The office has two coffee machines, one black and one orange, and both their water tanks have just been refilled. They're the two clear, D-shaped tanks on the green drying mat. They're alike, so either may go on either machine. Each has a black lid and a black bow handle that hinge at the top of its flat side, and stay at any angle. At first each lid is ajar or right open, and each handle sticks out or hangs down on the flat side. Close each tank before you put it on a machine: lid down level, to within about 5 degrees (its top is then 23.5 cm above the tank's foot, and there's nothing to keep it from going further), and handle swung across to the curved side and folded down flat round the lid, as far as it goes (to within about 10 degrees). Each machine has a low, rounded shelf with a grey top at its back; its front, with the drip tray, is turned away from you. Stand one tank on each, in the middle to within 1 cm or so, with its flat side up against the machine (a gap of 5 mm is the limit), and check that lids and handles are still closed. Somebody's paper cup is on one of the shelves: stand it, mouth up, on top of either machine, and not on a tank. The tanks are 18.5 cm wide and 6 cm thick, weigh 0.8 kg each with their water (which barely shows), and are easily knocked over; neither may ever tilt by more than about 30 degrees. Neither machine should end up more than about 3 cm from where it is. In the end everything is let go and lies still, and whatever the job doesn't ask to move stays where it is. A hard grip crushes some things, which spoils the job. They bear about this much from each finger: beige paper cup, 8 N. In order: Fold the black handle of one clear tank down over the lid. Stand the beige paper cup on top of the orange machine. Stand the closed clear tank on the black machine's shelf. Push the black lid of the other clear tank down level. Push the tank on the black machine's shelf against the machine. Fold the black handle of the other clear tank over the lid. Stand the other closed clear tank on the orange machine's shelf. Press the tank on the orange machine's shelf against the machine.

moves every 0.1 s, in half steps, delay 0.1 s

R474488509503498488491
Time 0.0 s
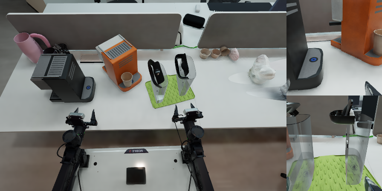C560 R557695345488500599599500512088 L417698339506506600600504494088

R449476518505498474491
R457464518509502474495
R461452520513504473490
R451454522511502470490
R459458518511502474494
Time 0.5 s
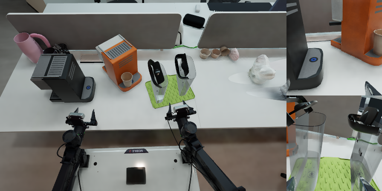C560 R543691349484503599596478517071 L417698339506506600600504494088

R459456518511502474490
R449458522511502470491
R455462518509500474495
R457462518511502474490
R455462520509500474490
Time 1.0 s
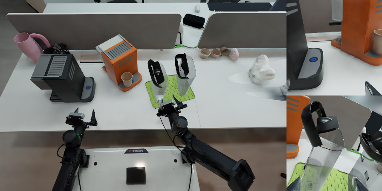C560 R533685353482501598590459517060 L417698339506506600600504494088

R455466518507500474495
R475474511507502486500
R482480509505502488491
R482480509505500488491
R478480509505500488494
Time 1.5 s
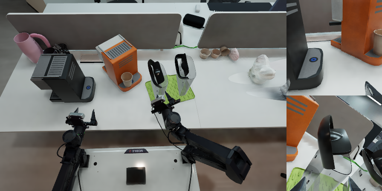C560 R524681356481501598582444516047 L417698339506506600600504494088

R482484507504500490500
R486482507504500492500
R490484506504502494500
R490486506504502494500
R490486506502502494500
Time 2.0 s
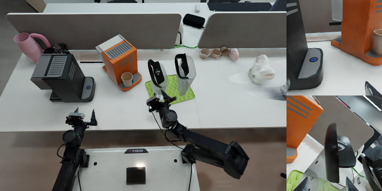C560 R519679357480501598576437516044 L417698339506506600600504494088

R488484505504500494500
R494488504
R500492502
R500490502
R500492502
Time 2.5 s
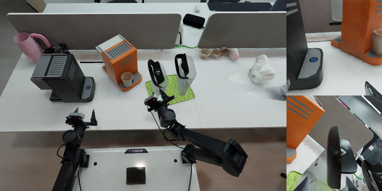C560 R518678358480501598574434515044 L417698339506506600600504494088

R500492502
R502492502
R502494500
R500496500
hold
hold
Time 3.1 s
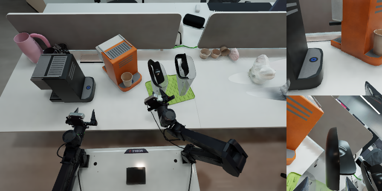C560 R518677358480500598574435515044 L417698339506506600600504494088

hold
hold
R497500528 L521506521498500500500
R491498556 L542510542496498498500
R487498557 L540498544502494498500
R485496555 L536484544508492496500
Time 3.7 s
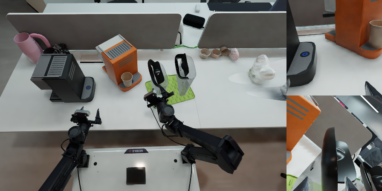C560 R517677366482500598574434514044 L424703344508514599600505491088

R485496561 L542486548506492494500
R485498555 L540484546506494494500
R493496530497496514484 L538482548506494492500
R500494510495496526484 L544490550504494494500
R502494502495496528491 L542494542502494494500
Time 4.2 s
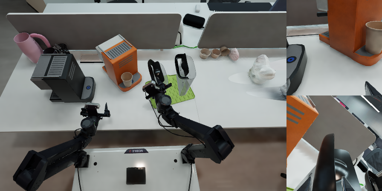C560 R516676376481500598578440515030 L435705355505516599600505494088

R506494500495498528492 L542496542502494494500
R508492500495498532493 L546500548500494494500
R510492500495500528500 L542500542
R510494500493500530500 L542500542500496496500
R510496500493500532500 L546502546498496496500
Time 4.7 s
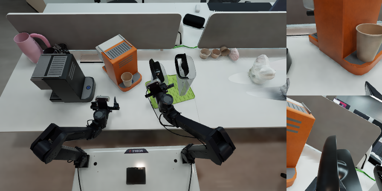C560 R517674376480500598589458518022 L446707366503518598600503496088

R510496500493500528500 L542504542
R510496500495498528500 L542508540496496498495
R512494501493498530500 L546510546494494500495
R510496498495500528500 L542508540496496498500
R510498498493500528500 L540512540494496500500
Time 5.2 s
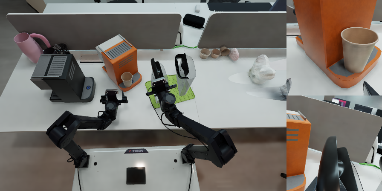C560 R519673376480500598595477519022 L456708376502520598600501498083

R514498499493500532500 L546512544494496500500
R514500499493500528500 L542510540496496498500
R516502499495498528512 L542512538496496498500
R520506499493498530512 L546510544494496498500
R518506499495498528508 L542508538494496500500
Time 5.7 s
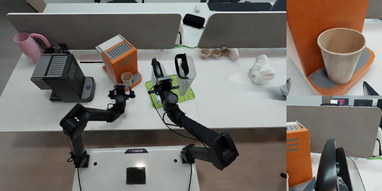C560 R522672376480499598598500520030 L467711387501524597600500499083

R526508499497498528511 L521506519
R534508502499498532510 L504502504
R542510504505500524507
R542510504513498513500 L498496500
R540516504520498507500 L498496500
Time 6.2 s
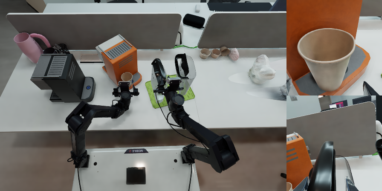C560 R531672377481492598596520521045 L472713390500527596600501500083

R534520504524498505500 L498494500
R524524501518498505500 L500496500
R516526499510498502500
R508518498
R502512498
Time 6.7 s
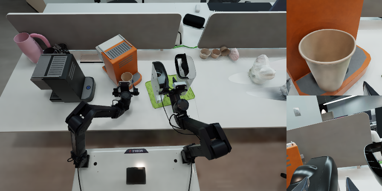C560 R537676378481478596595521523045 L471713390499527596600501501083

R498490490
R499470482494500496500
R506476458487502487505
R513500439479504479505
R510522450479502481500
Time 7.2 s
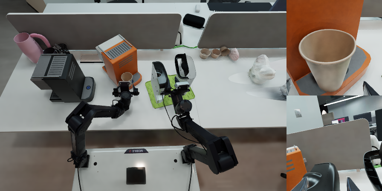C560 R539668370481481596596517522049 L471713390499527596600501501083

R533528483481506479500
R558522503483508475500
R564512505489508475500
R560506507491504478506
R564506511491504478506
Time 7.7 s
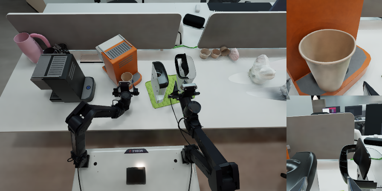C560 R551670369487492599599504514051 L471713390499527596600501501083

R564504511491504478500
R564504509491504478500
R564504509491506478500
R560504511493504480500
R536506508495500486500
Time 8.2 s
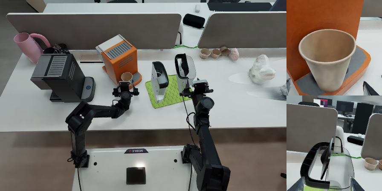C560 R570669372494499600599486506055 L471713390499527596600501501083

R528504505494500490507
R528502505494502490507
R530504505496502490500
R524506503496500492500
R518502503496500494500
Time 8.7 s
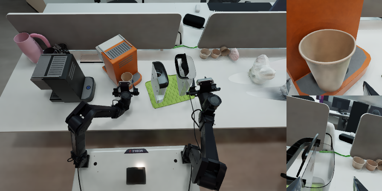C560 R577669373497501600598479504061 L471713390499527596600501501083

R514500503
R512504503496500496500
R512506503
R512504503496500496500
R510504502
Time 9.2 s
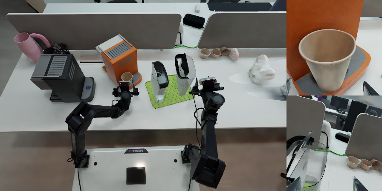C560 R582669373498503600597475502061 L471713390499527596600501501083

R504504500
R500506500
R498506500
R498506500
R498506500
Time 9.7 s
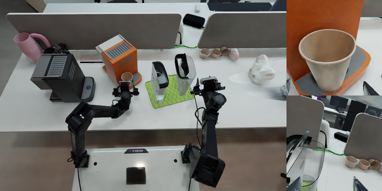C560 R582669373498503600597474502061 L471713390499527596600501501083

R498506500
R498504500
hold
hold
hold
hold
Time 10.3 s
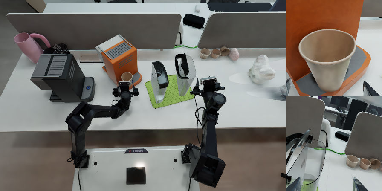C560 R582669373498504600597475503061 L471713390499527596600501501083

L499504522
L500508546
L499518558500502500495
L497524558500502502495
L502518548500502502495
L504512538
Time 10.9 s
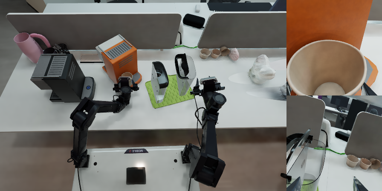C560 R582669373498504600597475503061 L471714401498526597600499502079

L501510520500502502495
L500510508498502502495
L502508502
L502508502
L500508500
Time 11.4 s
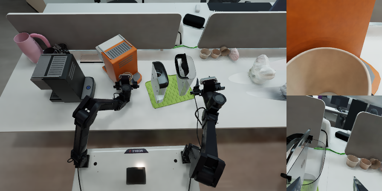C560 R582669373498504600597475503061 L471715405498525597600499502073

L500508500
L500506500
L500504500
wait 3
L498502500500500500495
L500502500500500500495
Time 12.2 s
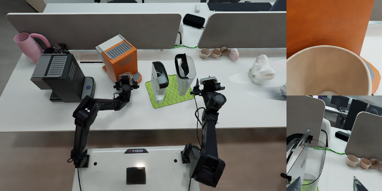C560 R582669373498504600597475503061 L471715405499526597600499501072

L500500500500500500495
hold
hold
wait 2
L500500500500500500495
L500500500500500500495
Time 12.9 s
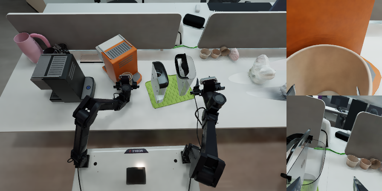C560 R582669373498504600597475503061 L471716405499526597600500501066

hold
L500500500500500500508
hold
L502486496
L504470494
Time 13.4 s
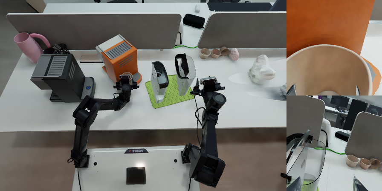C560 R582669373498504600597475503061 L471716405499526597600500501066

L511448488
L513430485
L508450490
L500478496
L496500498
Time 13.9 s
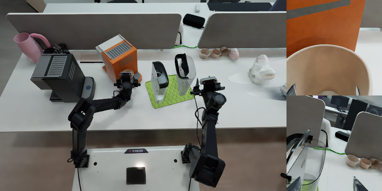C560 R582669373498504600597475503061 L474706403500526597600500500066

L496498500
L496496500
L496496500
L496496500
L498496500
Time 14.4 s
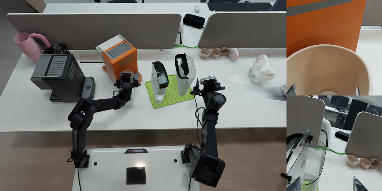C560 R582669373498504600597475503061 L473706403499526597600500501066

L498496500
hold
hold
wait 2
L500454498
L502406496
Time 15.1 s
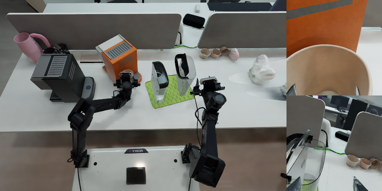C560 R582669373498504600597475503061 L473705403499526596600500501066

L504374496
L506378494
L504394492
L502394492
L502392494
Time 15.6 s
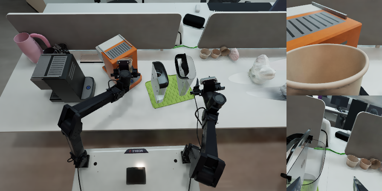C560 R582669373498504600597475503061 L473673402499525597600499502064

L500392498
L483412521
L466432543
L459476560496502504500
L461506562494504506500
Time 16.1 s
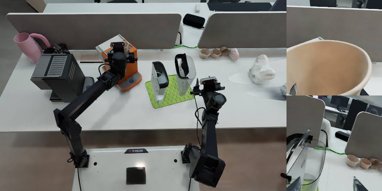C560 R582669373498504600597475503061 L468651407498523597600497503064

L478514551496506504500
L476510551498504504500
L471506557
L474510551
L480526539
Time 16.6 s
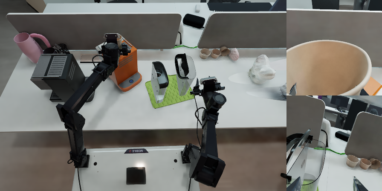C560 R582669373498504600597475503061 L459651420497525597600499503064

L489536532
L499536522
L503534512
L510518506
L510504504
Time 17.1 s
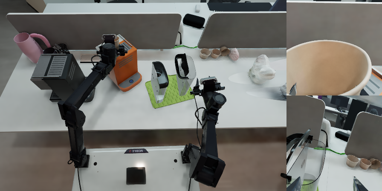C560 R582669373498504600597475503061 L455659425497527596600500503064

L508496504504504500518
L508498502502504500518
L507498472502504500511
L507498442
L507488430
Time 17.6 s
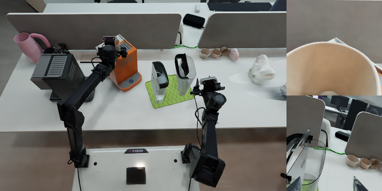C560 R582669373498504600597475503061 L456661422498527596600500502082

L513486431506500498500
L517498431
L523506431504500498500
L531510437508500498500
L541516446510498498500
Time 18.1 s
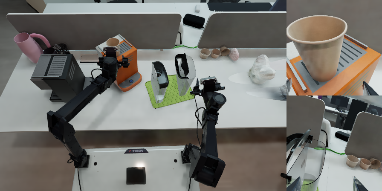C560 R582669373498504600597475503061 L460661403499524597600501501083

L546522448510498498500
L532514463508498498500
L530510465510498496500
L536514458512498497500
L550524448510500498500
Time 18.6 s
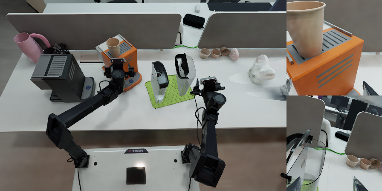C560 R582669373498504600597475503061 L469666393499519598600500501083

L536514464508500498500
L532512465508498498500
L536518458510498498500
L548526448510500500500
L536520466508498500500
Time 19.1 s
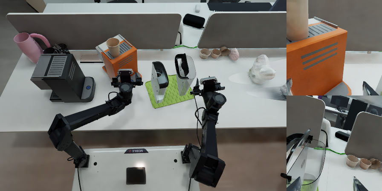C560 R582669373498504600597475503061 L479671382499512599600499501083

L536522466506498500500
L540526458508498500500
L550534448508500502500
L536524466506498502500
L536522468508498500500
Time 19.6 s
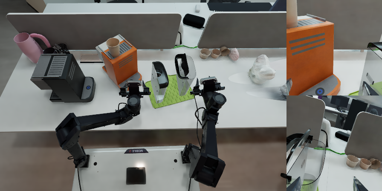C560 R582669373498504600597475503061 L489677371499506600600499501083

L544526462508498500500
L556534453508500502500
L540524468506500502500
L541520474506498500500
L553522474508498500500
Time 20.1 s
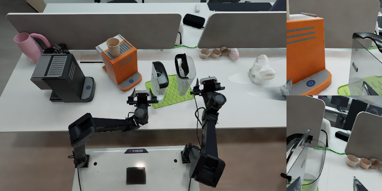C560 R582669373498504600597475503061 L498682364498501600600499502083

L566530467508500502500
L545520476506500502500
L548516490506498500500
L562518501508498500500
L572526499508500504500
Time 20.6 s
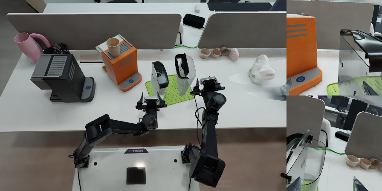C560 R582669373498504600597475503061 L511687360495495600600498504083

L550518498504500504500
L542512502504500502500
L540510508
L540516506502500504500
L534514506
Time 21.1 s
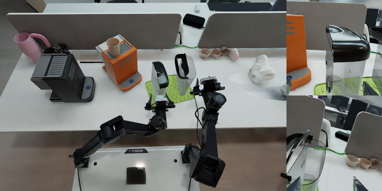C560 R582669373498504600597475503061 L523690361494491599600497506083

L530512503502500506500
L524510503
L522510501
L520508501
L522510501502502504500
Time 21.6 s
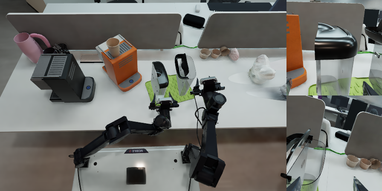C560 R582669373498504600597475503061 L527691363493490599600498507083

L522512501
L516510499
L512506497
L508506496
L508506496
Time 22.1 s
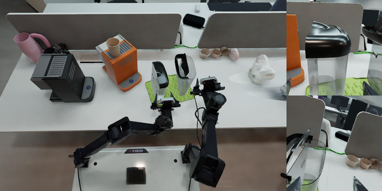C560 R582669373498504600597475503061 L529692363493490599600498507083

L508506498
L508506498
L506504498
L504502498
L504500498
hold
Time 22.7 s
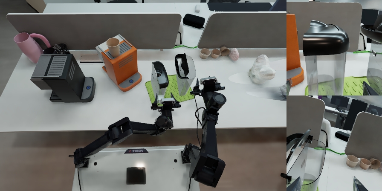C560 R582669373498504600597475503061 L530693363493490599600499507083

hold
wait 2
L495502530502494500500
L491504560504488500500
L487502567504486502500
L483500573502484502500
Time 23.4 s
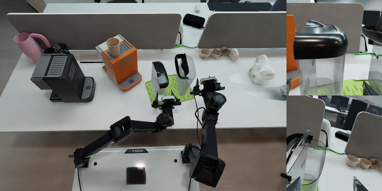C560 R582669373498504600597475503061 L530694369490488599599500510083

L487498571502486500500
L489500564502488502500
L490502554502492502493
L492498546502496502493
L495496528502498500460
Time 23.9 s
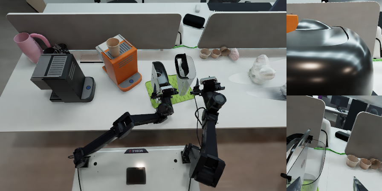C560 R582669373498504600597475503061 L527694385480486597598501520077

L497498512500500500460
L498498502500500498460
L498498502500500498460
L498498502500500498460
L498498504500500498460
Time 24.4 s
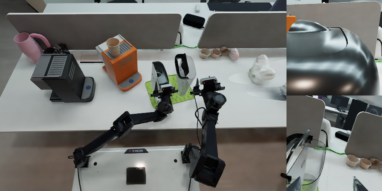C560 R582669373498504600597475503061 L527694386480486597598501520061

L498482502
L498466502
L496442502
L494420502
L492398500504498494490
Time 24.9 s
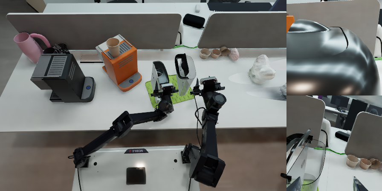C560 R582669373498504600597475503061 L527694386481488597598504520061

L492378498509500488490
L498386496515506487490
L498392496517508483490
L496394494519508481490
L496392494519508479490
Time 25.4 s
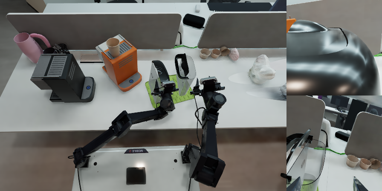C560 R582669373498504600597475503061 L527692387478492597597511523061

L496392494519508479490
L496392494519508479490
L496400494517508481490
L496410494515506485490
L492418494511504486490
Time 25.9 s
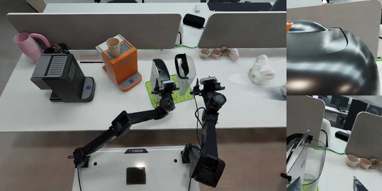C560 R582669373498504600597475503061 L528687387480489597597507521061

L490428496509502486490
L488436495507502488490
L488440495507500488490
L488438495506500490490
L488438497507500488490
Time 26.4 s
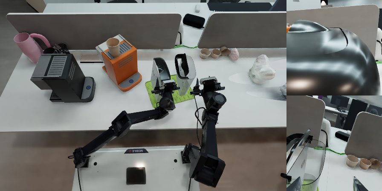C560 R582669373498504600597475503061 L528686387481487597598506520061

L488442497504500490490
L488442497504500490490
L488442497504500490490
L486440495506500490490
L486440495506500490490
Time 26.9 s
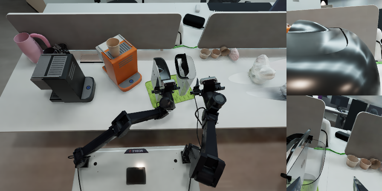C560 R582669373498504600597475503061 L528686387481487597598505520061

L486440495506500490490
L486442495504500490490
L500500500500500500490
L500500500
hold
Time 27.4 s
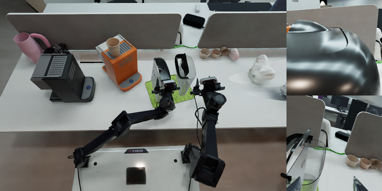C560 R582669373498504600597475503061 L528686387481487597598506519061

hold
L488492495500496498490
L478484491500490496490
L465474486500486494490
L455468482500482494490
L453462482498486494490
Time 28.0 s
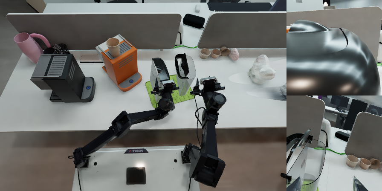C560 R582669373498504600597475503061 L525685385477487596597505523061

L453454482500490492490
L455448482502496492490
L453440480504500490490
L447440480504502490490
L443444479504506490490
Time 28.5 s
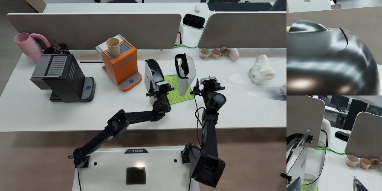C560 R582669373498504600597475503061 L515682381473488596596505528061

R486498499501502484500 L435460479504508492490
R472496501499504468500 L435490479502512498490
R482500499497506474500 L478544497500512508490
R490506500497508478500 L512624509493512526490
R496504500499506486500 L555688521482512545490
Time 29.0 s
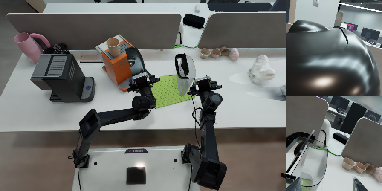C560 R578668373500504600592460502061 L493652372475481595595479521061

R498504500498502492500 L559688525476504543490
R502506500 L561654527482504533490
R502506500 L561650527483504531490
R502504500 L563650527482504533490
L563652527482504533490
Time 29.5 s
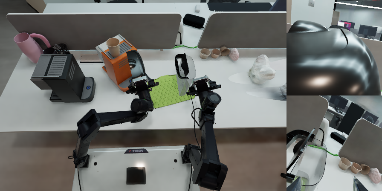C560 R577668373500504600590456501061 L492657372475483595596485523061

L561646527484504533490
L551634522485504529490
R490502500498502490500 L514612507489506526490
R482500499499504482500 L482594495491506520490
R478498499499506474500 L453574486491502512490
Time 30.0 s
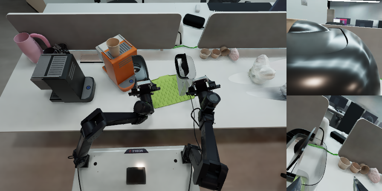C560 R576668373501505600588453501061 L495668373481484597598496518061

R478498499499506470500 L441552481496502506490
R480498499497506472500 L447550482498504506490
R480500499497506472500 L451558482496506508490
R480498499497506470500 L447560482494506510490
R480494499499504472500 L449558484494502510490
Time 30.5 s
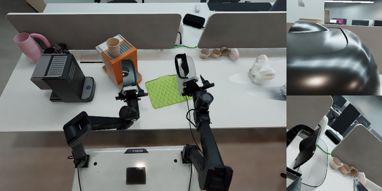C560 R570668373505506600576435499061 L479669366487483598599496513061

R480492499499504472500 L445556487494502510490
R478492499499506470500 L443556487494502508490
R480492499501506472500 L442552491494500508490
R480492499501506472500 L442552497492498508490
R478490499501506470500 L438552501492498510490
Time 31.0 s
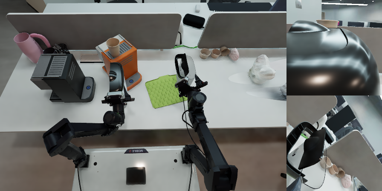C560 R564668373510505599557418499061 L462670361493480598600497506061

R480490499499506472500 L440552503492496508490
R480490499501506472500 L435552513492492508490
R478488501501504472500 L433548521492490508490
R480488501501504472500 L437546523492490506490
R480488499501506472500 L434544533490486504490
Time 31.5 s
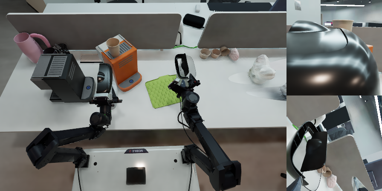C560 R558667373513504599537407499061 L446671361495479598600499505061

R478488499501506470500 L434544543490484504490
R480488499501504474500 L438542543492484504490
R478486499501504474500 L436542549492480502490
R476486499503506472500 L433538557492478500490
R478486499503506474500 L437536559492476500490
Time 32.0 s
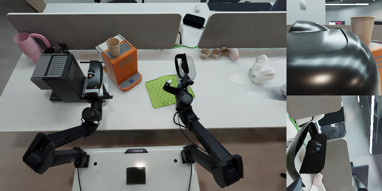C560 R552667373517502599515401499061 L433673369492481598600501509061

R490488500503504484500 L435534559494474500490
R498490500502502494500 L429532563496474498490
R500492500 L433530555496474498490
R500492500 L436530547498476496490
R498492500 L438534541498478496490
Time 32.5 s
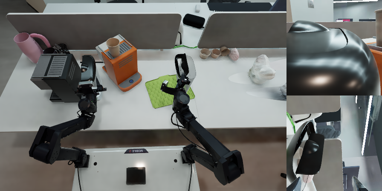C560 R551666373519501598507400499061 L422674380485482597599502516061

R498494500 L444536538498480496490
R500494500 L451530528498480496490
L455526522500480496490
L455528522500480498490
L455530520500480498490
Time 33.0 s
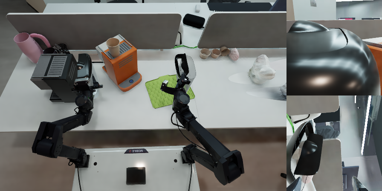C560 R551665373519500598508400498061 L417676384484483597599502516061

L457530518500480496490
L457524516502480496490
L455524516502480496490
L455524516502480496490
L459524514502478496490
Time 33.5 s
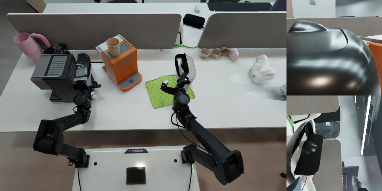C560 R551665373519500598508400498061 L414678386485484598599502515061

L463522512502478496490
L465520510502478496490
L468520509502478496490
L466520508502478496490
L466522508502478496490
L470518505500480496490
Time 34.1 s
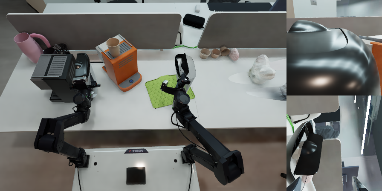C560 R551665373519500598508400498061 L412679387483484597598502518061

L476512503500484496490
L482506501502488498490
L490504500
L496504500
hold
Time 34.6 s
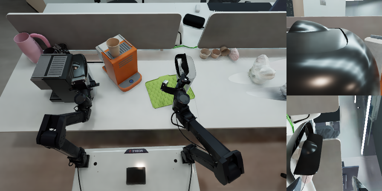C560 R551665373519500598508400498061 L409680387476483595597500525061

L500504500
hold
hold
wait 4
L494510502498502500490
L486520503496502500490
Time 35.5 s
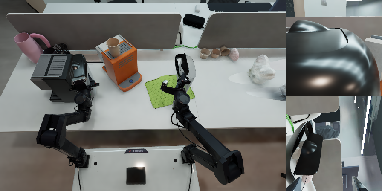C560 R551665373519500598508400498061 L409680387475483595597500525061

L490522504
L494522500
L498516498498502498490
L500516498
L502514498496502500514
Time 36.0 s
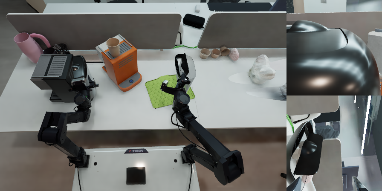C560 R551665373519500598508400498061 L407684388476484596597501525061

L502514498496502500514
L500516498494500500512
L500560506476500501500
L500574508470500501500
L500574508470500501500
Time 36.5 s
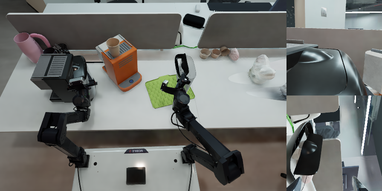C560 R551665373519500598508400498061 L407676387476474593597497524074

L500568508472500501500
R505500528 L507554478478500501500
R509500556 L514540447486498501500
R509500558 L517520443494498500500
R507498558 L513512441
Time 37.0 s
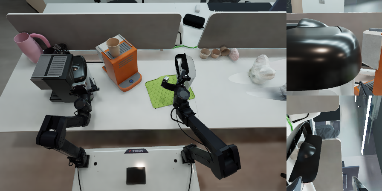C560 R553665381520500598508400499061 L410684379477483596597499523074

R509496564 L515516433494498500500
R507498558 L515516439492498502500
R521500531 L520538453480492499479
R536500510 L526564463468488495479
R544496502 L525580473460486494469
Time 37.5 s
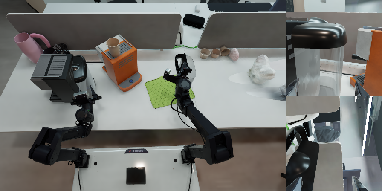C560 R557665391519500598508400498061 L415686367475487596597498525060

R542494500 L521582481460486494479
R536504500 L515580513466488494471
R534512500 L510572539472490495480
R528514499 L506558538478492497490
R526520499 L502550542482494497483
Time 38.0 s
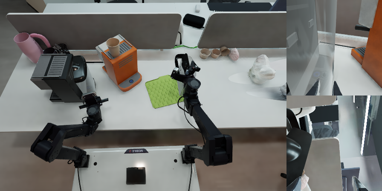C560 R567663391519499598509400497061 L421702370468512594595499532016

R524522499 L500552552484494497484
R526526499 L501554558484496497500
R505508476496500496500 L500538534488498499500
R482490451496500492500 L500522508492498502500
R480484455496500492500 L498512498494498502500
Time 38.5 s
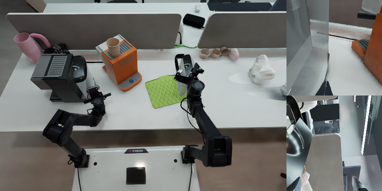C560 R570664388518499598508400497061 L421709380466518592594499535000

R476514457494502490500 L498510498494498502500
R466542452491502488500 L496512498494498502500
R466542452493502486500 L496512496494498504500
R470548465494494490493 L498508496
R473558475496490492493 L498506498
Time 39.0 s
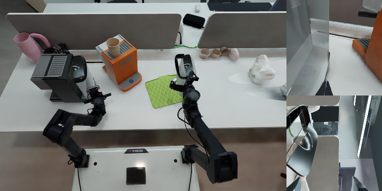C560 R562668376517499599500400499059 L421710380465519592593499536000

R473556483498486494495 L498506498
R478534489500488496500
R484526495502488498489
R486530499500488500489
R488532501500488500494
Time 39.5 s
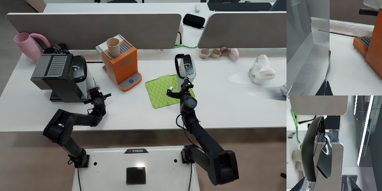C560 R558677374508500600498400500048 L421711380465520591593500536000

R490526502500490500500
R492520500500492500500
R494518500500492500500
R494520500498492500500
R494522500498492500500
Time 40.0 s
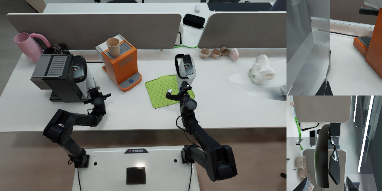C560 R557681374501499600498400499044 L421711380465520591593500536000

R494522500498494500500
R496516500
R498508498
R500506498
R500508498
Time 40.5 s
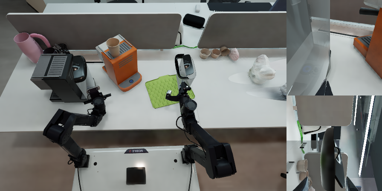C560 R556683375498499600499400499044 L421711380465520591593500536000

R500508498
R498508498
R498504500
R500502500
hold
R501502530 L486498501
R499500560 L472498501
R499492558 L474498503
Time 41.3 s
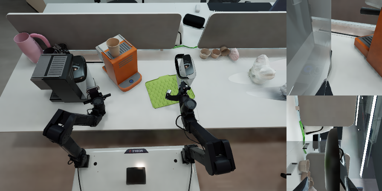C560 R556685378498502600498400502044 L419711379464521591593501537000

R497486560 L482494501
R499490568504498502500 L484494499
R499492558 L484494499
R499486528503500518482 L472494499
R500478508502500534482 L464496496500496502500
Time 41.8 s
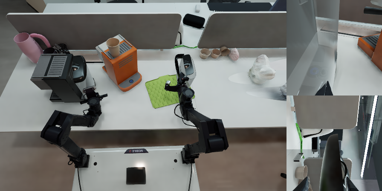C560 R556685392498501600500400501041 L415711380467521592594500534000

R502478502500500544485 L458496494
R502480502500498546494 L458496494
R504476502502500548500 L460494494
R504472502502500548500 L460494494
R506472500502500548500 L470494497
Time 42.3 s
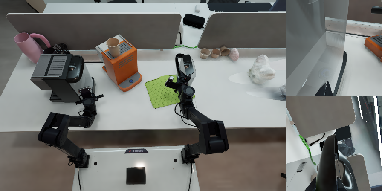C560 R556682393497501600536407502023 L408712379467522592594501534000

R508474500502500548500 L482494497
R510476500502500544500 L511488486502492502514
R510476500500502542500 L539484478502492500506
R510480500501502532500 L541486478
R510482500501502532500 L530480463502498500514
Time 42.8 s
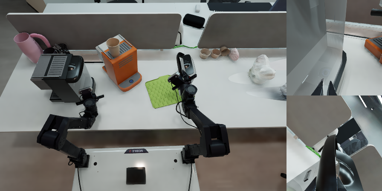C560 R557679393497501600563422503023 L412709376465520592594502535005

R512482501502502536500 L518470447502496500518
R512482503503502530500 L514472457502498500510
R514480503501502530500 L506472454502498500522
R516480501500502536500 L503468444502496500522
R514484501501502528500 L500474456502496500511
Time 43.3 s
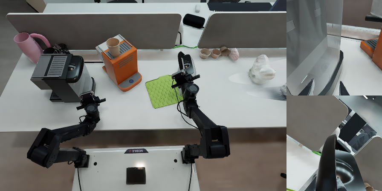C560 R559676393496501600582443503023 L416701364464516592593501537040

R514486501501502530500 L500476456500498502522
R514486501500502536500 L501472444500498502521
R514486501501504530500 L500476456500498502511
R514486499501504530500 L498480456498498502523
R518486499500502534500 L500472446498498502522
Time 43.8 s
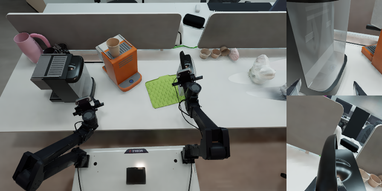C560 R560675393497501600592461503023 L416694354462513592592500538066

R516486499501502528500 L500478456500498502511
R516486499501502532500 L499496480
R518488497500502538500 L500502496
R524486497500502544508
R528488495502502546508
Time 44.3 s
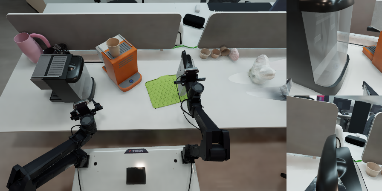C560 R564673392497500600599488503024 L416690348461513591592501539082

R534492496502500546516
R538494496504500546513
R546498496511500531510
R548500498517500517500
R548508498524500507500
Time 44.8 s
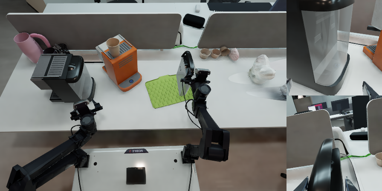C560 R572673391497495600598519503044 L416690348461513591592502539082

R542514496528500503500
R532520495522500501500
R522520497514500499500
R510510498508500498500
R504508500
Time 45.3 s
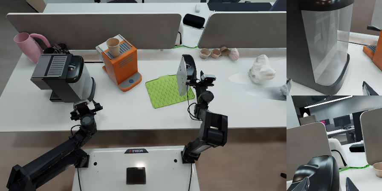C560 R581676391497478598598520507045 L416690348461513591592502539082

R501486488496502498500
R499464476492502496500
R492474454485502487509
R487504439475502483509
R486522445473502483505
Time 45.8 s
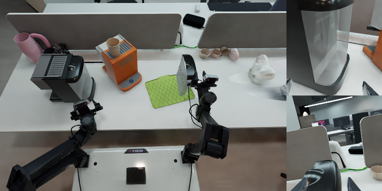C560 R579670382497484599599515505053 L416690348461513591592501539082

R482546457471504479515
R478564463469504475515
R483552475475502479508
R492546492485502487517
R494546502488502493517
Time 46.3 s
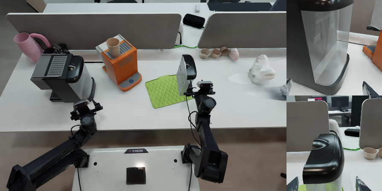C560 R575680375497502600600502503074 L416690348461513591592501539082

R494544504490502496509
R496528504494502496500
R498522504
R500518504498502498500
R500514502
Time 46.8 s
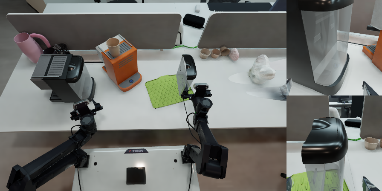C560 R573688375497508600600501503083 L416690348461513591592501539082

R498512502498502496500
R498514502
R500514502496502498500
R500510502
R500506502
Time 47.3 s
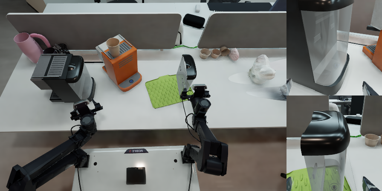C560 R573691376498510599600501502083 L416690348461513591592501539082

R502504500
hold
hold
R501504530510500498500
R499508560518500499500
R498494546518500499500
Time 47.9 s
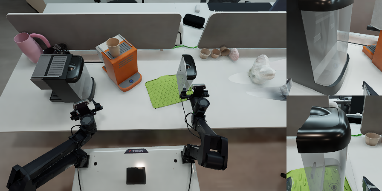C560 R573694379498509600600501502083 L416690348461513591592501539082

R500478548524502499500
R499486562526502499500
R499496570526502499500
R499490568526500499500
R500484552518500501493
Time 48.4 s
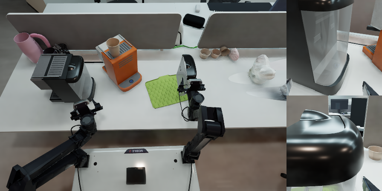C560 R572696396498492600600499502083 L416690348461513591592501539082

R498486534510500500493
R499490516504502500460
R500496506502502500460
R500498502502500500460
R500498502502500500460
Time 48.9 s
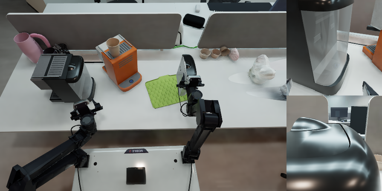C560 R572694400498488599600499502061 L416690348461513591592501539082

R500498502500500500460
R500498502500500500460
R500482502
R500464504502500500490
R500440502
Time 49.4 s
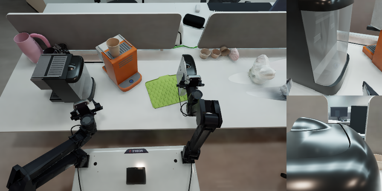C560 R572694400498490599600500502061 L416690348461513591592501539082

R498414498508500500490
R498418498514500499490
R498426498522498499490
R498426500526498497490
R498426498526498497490
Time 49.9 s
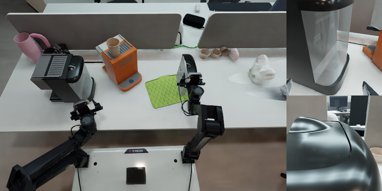C560 R572693400499499600600501501061 L416690348461513591592501539082

R498426498526500497490
R500428498526500497490
R498430498524498497490
R498438498522498497490
R498454498518500499490
R500472498512500499490
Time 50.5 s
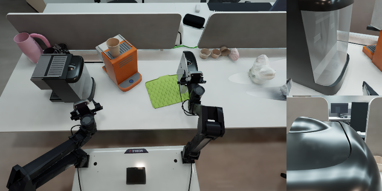C560 R572686400498492600600500502061 L416690348461513591592501539082

R504488498
R502496500
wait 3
R474498489
R449496480
R427500471498500500490
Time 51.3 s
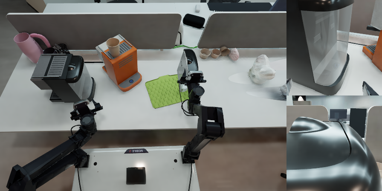C560 R570683399499488599600499501061 L416690348461513591592501539082

R423506470
R429514469
R463516480494502500490
R463514480494504500490
R451512476496504500490
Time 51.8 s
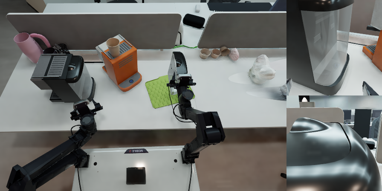C560 R554682393499487599600500501061 L416690348461513591592501539082

R429516469
R449516480494496498490
R453512480
R449512476494504500490
R431516469494500500490
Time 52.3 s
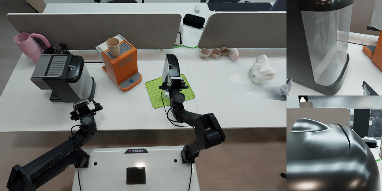C560 R542682388500488599600501500061 L416690348461513591592501539082

R449516478494496498490
R453516480494498496490
R447516476494502496490
R429516471494500496490
R445514483494496496490
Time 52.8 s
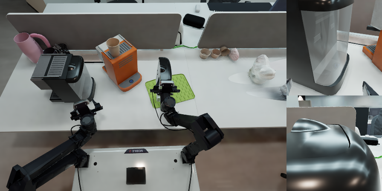C560 R529682382501489599600501499061 L416690348461513591592501539082

R449514484494496496490
R443518479494500496490
R425522473492498496490
R441520481492494494490
R445518481494496494490
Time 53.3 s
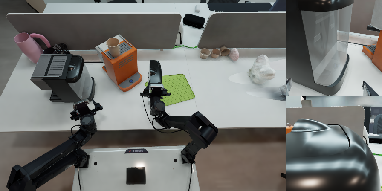C560 R513682375499489599600503501061 L416690348461513591592501539082

R441522479492500492490
R423526472492496492490
R417536474492492492490
R423548476492494490490
R447564488493496488490
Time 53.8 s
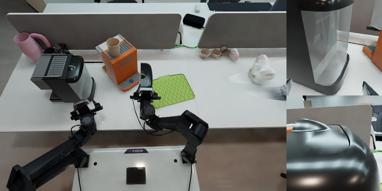C560 R501683371502490599600505499061 L416690348461513591592501539082

R464572494493496488490
R480562501495496488490
R486550499494494490490
R486538497496492490490
R486534497495492488490
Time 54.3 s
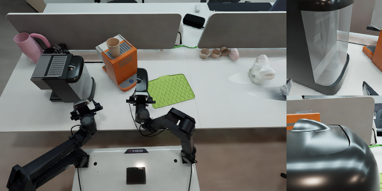C560 R497692370504490599600505497061 L416690348461513591592501539082

R486532497493492486521
R486530497493492486521
R486534497491492484517
R492560502483496471500
R492568502481496467500
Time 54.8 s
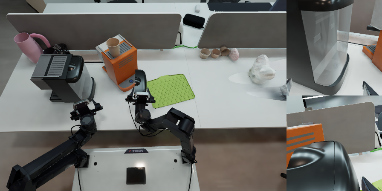C560 R496688369503485599599513499081 L416690348461513591592501539082

R490560502483496471500
R492546502487496477500
R495534472487496483500
R501524440489494487500
R501508432490494496500
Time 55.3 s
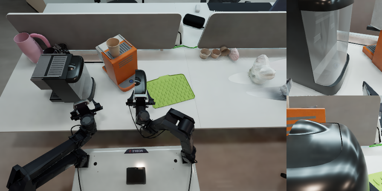C560 R495695364497493600600500503081 L416690348461513591592501539082

R505504434492496498500 L530502499502504500500
R507506434492498496500 L560504499504510500500
R507508430492496496500 L572502499506512498500
R524506447492498496500 L570498499508510498500
R544506462492500496500 L572498499508510498500
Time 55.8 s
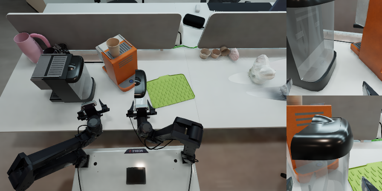C560 R496694348491497600600501509081 L430692348470511595595501530082

R553508470492500496500 L572496497508510498500
R561508487494500496500 L572496497506510498500
R568508503494502494500 L570498499506510498500
R572506511496502494500 L570500499506510500500
R571506513496500494500 L572500497506512500500
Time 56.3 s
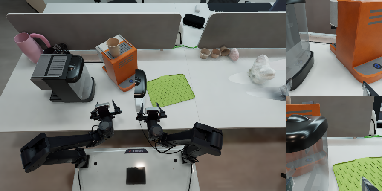C560 R512693346493500600600501507081 L448693348480507598598500520082

R571508513496500496500 L572500497506512500500
R569508513494500494500 L572500499506512500500
R568510511494500494500 L572500499506512500500
R568512511494500494500 L574500497506512500500
R567512513492498494500 L574500497506514500500
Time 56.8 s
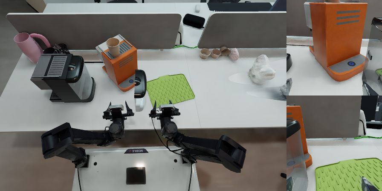C560 R531692350495500600600502505081 L467693348491503600600500509082

R567512513492498494500 L572500499506514500500
R568516511492498492500 L574502499506514500500
R562518511490498494500 L570502497506514500500
R536518506490496494500 L546500498504510502500
R528518505492496496500 L536498498504508502500
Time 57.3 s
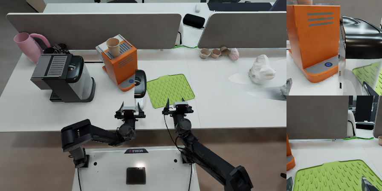C560 R547691352495502600600501505081 L483694348501499600600500499082

R530514505494498496500 L536500500504508502500
R530512505494500498500 L538502498502508502500
R524514505492498498500 L532502499502506500500
R520512503492498498500 L526502499502506502500
R514510503494498498500 L520502499502506502500
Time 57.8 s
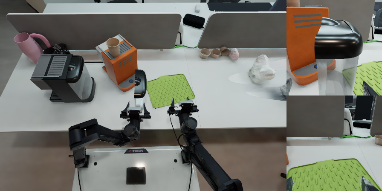C560 R553692354495503600600500505081 L490694348505498600600500495082

R512506503 L518500499
R514506505 L518502499502504502500
R514506505 L516502499502506502500
R514504503 L516500497
R508502502 L512500499
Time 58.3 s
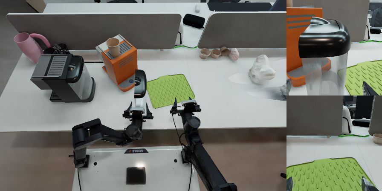C560 R557692354495504600600500505081 L494694348507497600600501493082

R502504502 L506500498
R500504500
hold
R500504500
R500504502
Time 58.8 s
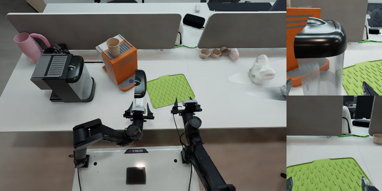C560 R557692354494504600600500506081 L495694348508496600600501492082

hold
hold
hold
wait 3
L499502530504496500500
L499504560508492498500
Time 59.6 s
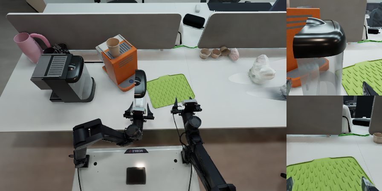C560 R557692354494505600600499506081 L495694349509496600600501491082

L497504564508492498500
L497502564508492498500
L501500570510494498500
L499502564508494500500
L498500548506496500493
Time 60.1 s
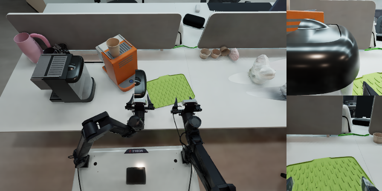C560 R557692354494505600600499506081 L494696365501489599600501499082

L502498536502500500493
L501498524500500500460
L501502512500500500460
L502502502500500500460
L500502502500500498460
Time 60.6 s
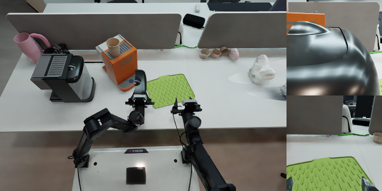C560 R557692354494505600600499506081 L494695370501488599600501499061

L500502502500500498460
L500502502500500498460
L500486502
L500470502
L500452502
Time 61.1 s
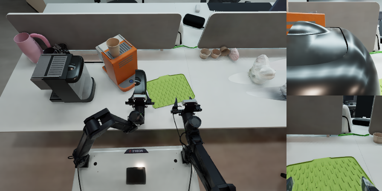C560 R557692354494505600600499506081 L495695370501488599600502499061

L500432502
L496416500506498492490
L496400498511500486490
L500410498513502483490
L502426498513504483490
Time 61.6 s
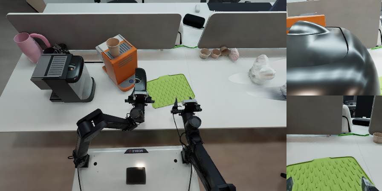C560 R557692354494505600600499506081 L494688370500493600600507501061

L502444496511504484490
L502448496511504484490
L502444496513504483490
L500440496515504481490
L502450496513502483490
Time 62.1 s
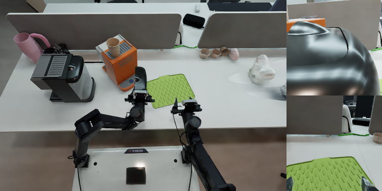C560 R557692354494505600600499506081 L494687370500493600600507501061

L504464496509504488490
L504484498504502496490
L502496500
hold
hold
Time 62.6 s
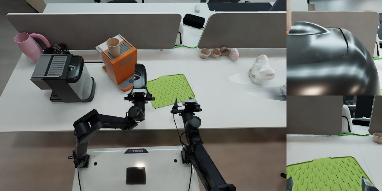C560 R557692354494505600600499506081 L494681370500488599600501500061

hold
L489498522502516500490
L478496541502530500490
L470496553502538500490
L468494551500538498490
L470494545500538498490
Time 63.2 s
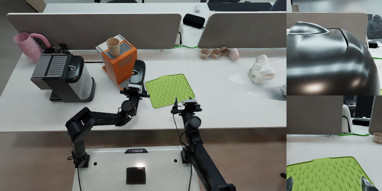C560 R557692354494505600600499506081 L489681379521488597598503479061

L474492543502540498490
L470486545504538496490
L464482546504536494490
L464480544504530494490
L468474541506522492490
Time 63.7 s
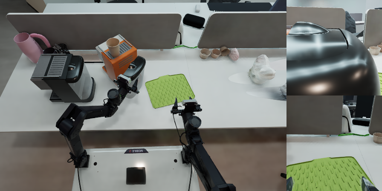C560 R557692354494505600600499506081 L483683390552491585585503448061

L476476535506514492490
L481482527506508494490
L481488525504500494490
L481490525504494494490
L481488525504492494490
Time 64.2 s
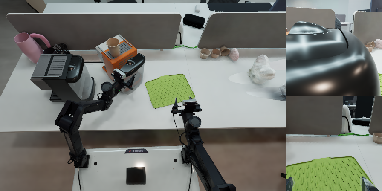C560 R557692354494505600600499506081 L481683395562490578578502438061

L479486525506492494490
L479484525506490494490
L479484525506490494490
L479482523506490494490
L479482519506490494490
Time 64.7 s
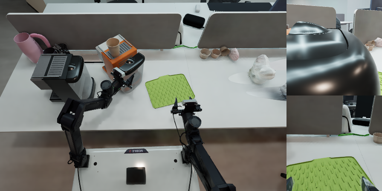C560 R557692354494505600600499506081 L480685398563490577577502437061

L481480515506490494490
L483480511506490494490
L485480511506488494490
L483480511506488494490
L485480511506490494490
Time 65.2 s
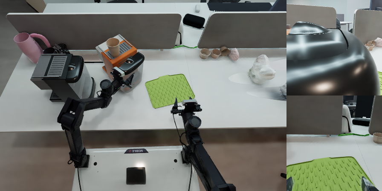C560 R557692354494505600600499506081 L479685399563490577577502437061

L488482509506492494490
L490484506506494496490
L494490502
L498498502
hold
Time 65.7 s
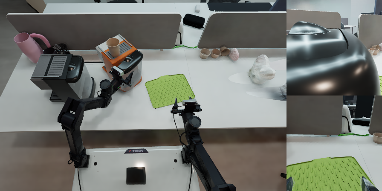C560 R557692354494505600600499506081 L478682400560486579580502440061

hold
L496510508500500498490
L489518514502502496490
L492522510
L496522504
L500516500
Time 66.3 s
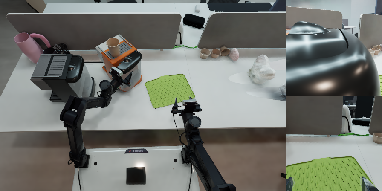C560 R557692354494505600600499506081 L476686402560485579580501440061

L500516498
L500514498498500500514
L500514498496500502514
L502518498494500502512
L506572506473500511500
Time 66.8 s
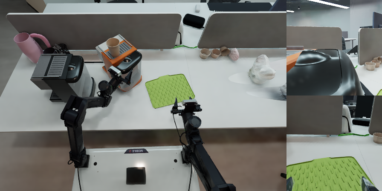C560 R557692354494505600600499506081 L475676401558471576580505440073

L508594510465502512500
L508596508465502512500
L508582506471502511500
L489566481478502509500
L472548455484500507500
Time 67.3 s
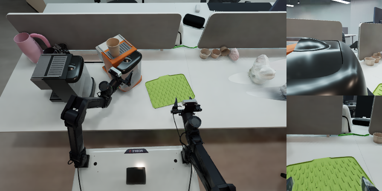C560 R557692354494505600600499506081 L475685400559480578580502440074

L466524452492500504500
L462512450
L461520442494500504500
L466520446494500504500
L480536455484496509479
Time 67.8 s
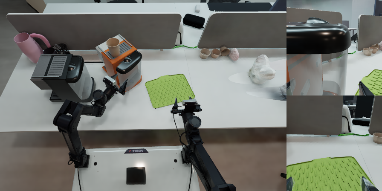C560 R557692354494505600600499506081 L466688387559483579581501441074

L488560455471490517479
L500576462465486522469
L503584470463486524479
L520586495467488521471
L533580514473490517480
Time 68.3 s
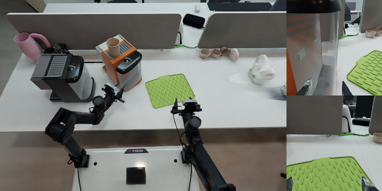C560 R557692354494505600600499506081 L466698379554503584584500446030

L535568518479492513490
L527554517483494511483
L523544517486496509484
L521540515488498507500
L518538511488498507500
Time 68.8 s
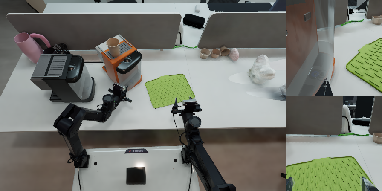C560 R557692354494505600600499506081 L475707384549514586587500450000

L512536509490498508500
L510532506490498508500
L510530504490500506500
L510528504490500506500
L510530504490500506500
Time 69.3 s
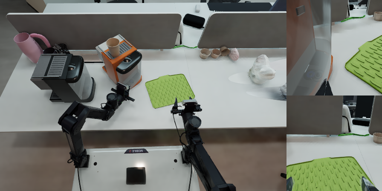C560 R557692354494505600600499506081 L478710386548517586587501451000

L508530504492498506500
L504528500492498506500
L500522498492500506500
L498518498494500504500
L498518498494500504500
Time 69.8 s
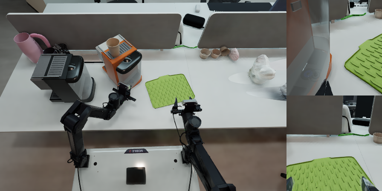C560 R557692354494505600600499506081 L479712387548518586587501451000

L498518498494500504500
L498518498494500504500
L498516498494500504500
L498510498
L498506498
hold
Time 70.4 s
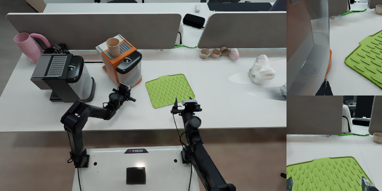C560 R557692354494505600600499506081 L479714386547521585587501451000

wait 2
L489500518
L478498537
L472498539
L475500529
L473500527
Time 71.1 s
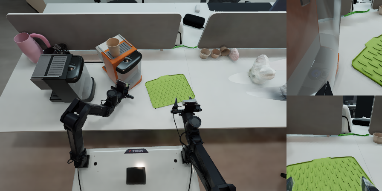C560 R557692354494505600600499506081 L476714391548521585587500451000

L465500530
L460498534502494502500
L464498532
L475498523
L485498513
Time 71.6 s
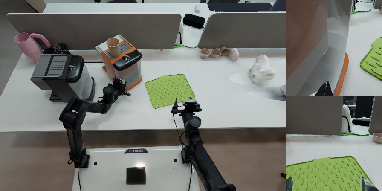C560 R557692354494505600600499506081 L471714396550522584586499449000

L495494484502494502514
L502488456502492502506
L508484454504494500500
L496462452508498496514
L470450447508498496518
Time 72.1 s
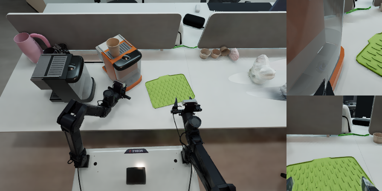C560 R557692354494505600600499506081 L470713387548523585587500451010

L454440450508496496531
L450442454508496496522
L448450456506498496532
L448454456504498498522
L452452454504500498533
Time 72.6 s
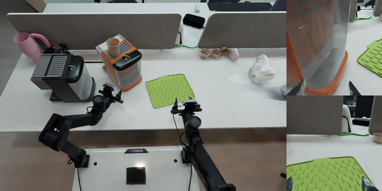C560 R557692354494505600600499506081 L459701377545517588589501455055

L452454454504500498523
L471476473502502498511
L492494490
L502506496
hold
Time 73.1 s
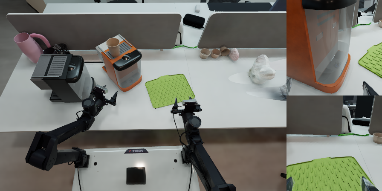C560 R557692354494505600600499506081 L451694370545514588589500455083

hold
hold
hold
hold
hold
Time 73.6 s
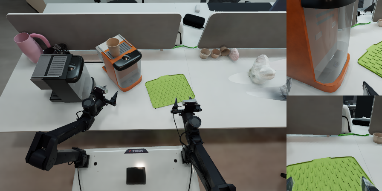C560 R557692354494505600600499506081 L451694370545514588589500454083

hold
hold
hold
hold
hold
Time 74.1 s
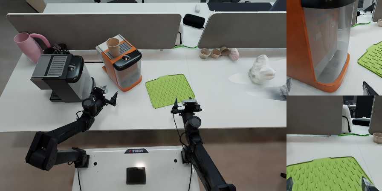C560 R557692354494505600600499506081 L451694370545514588589500454083

hold
hold
hold
hold
hold
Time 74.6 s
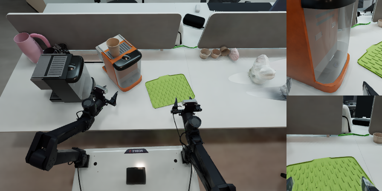C560 R557692354494505600600499506081 L451694370545514588589500454083

done
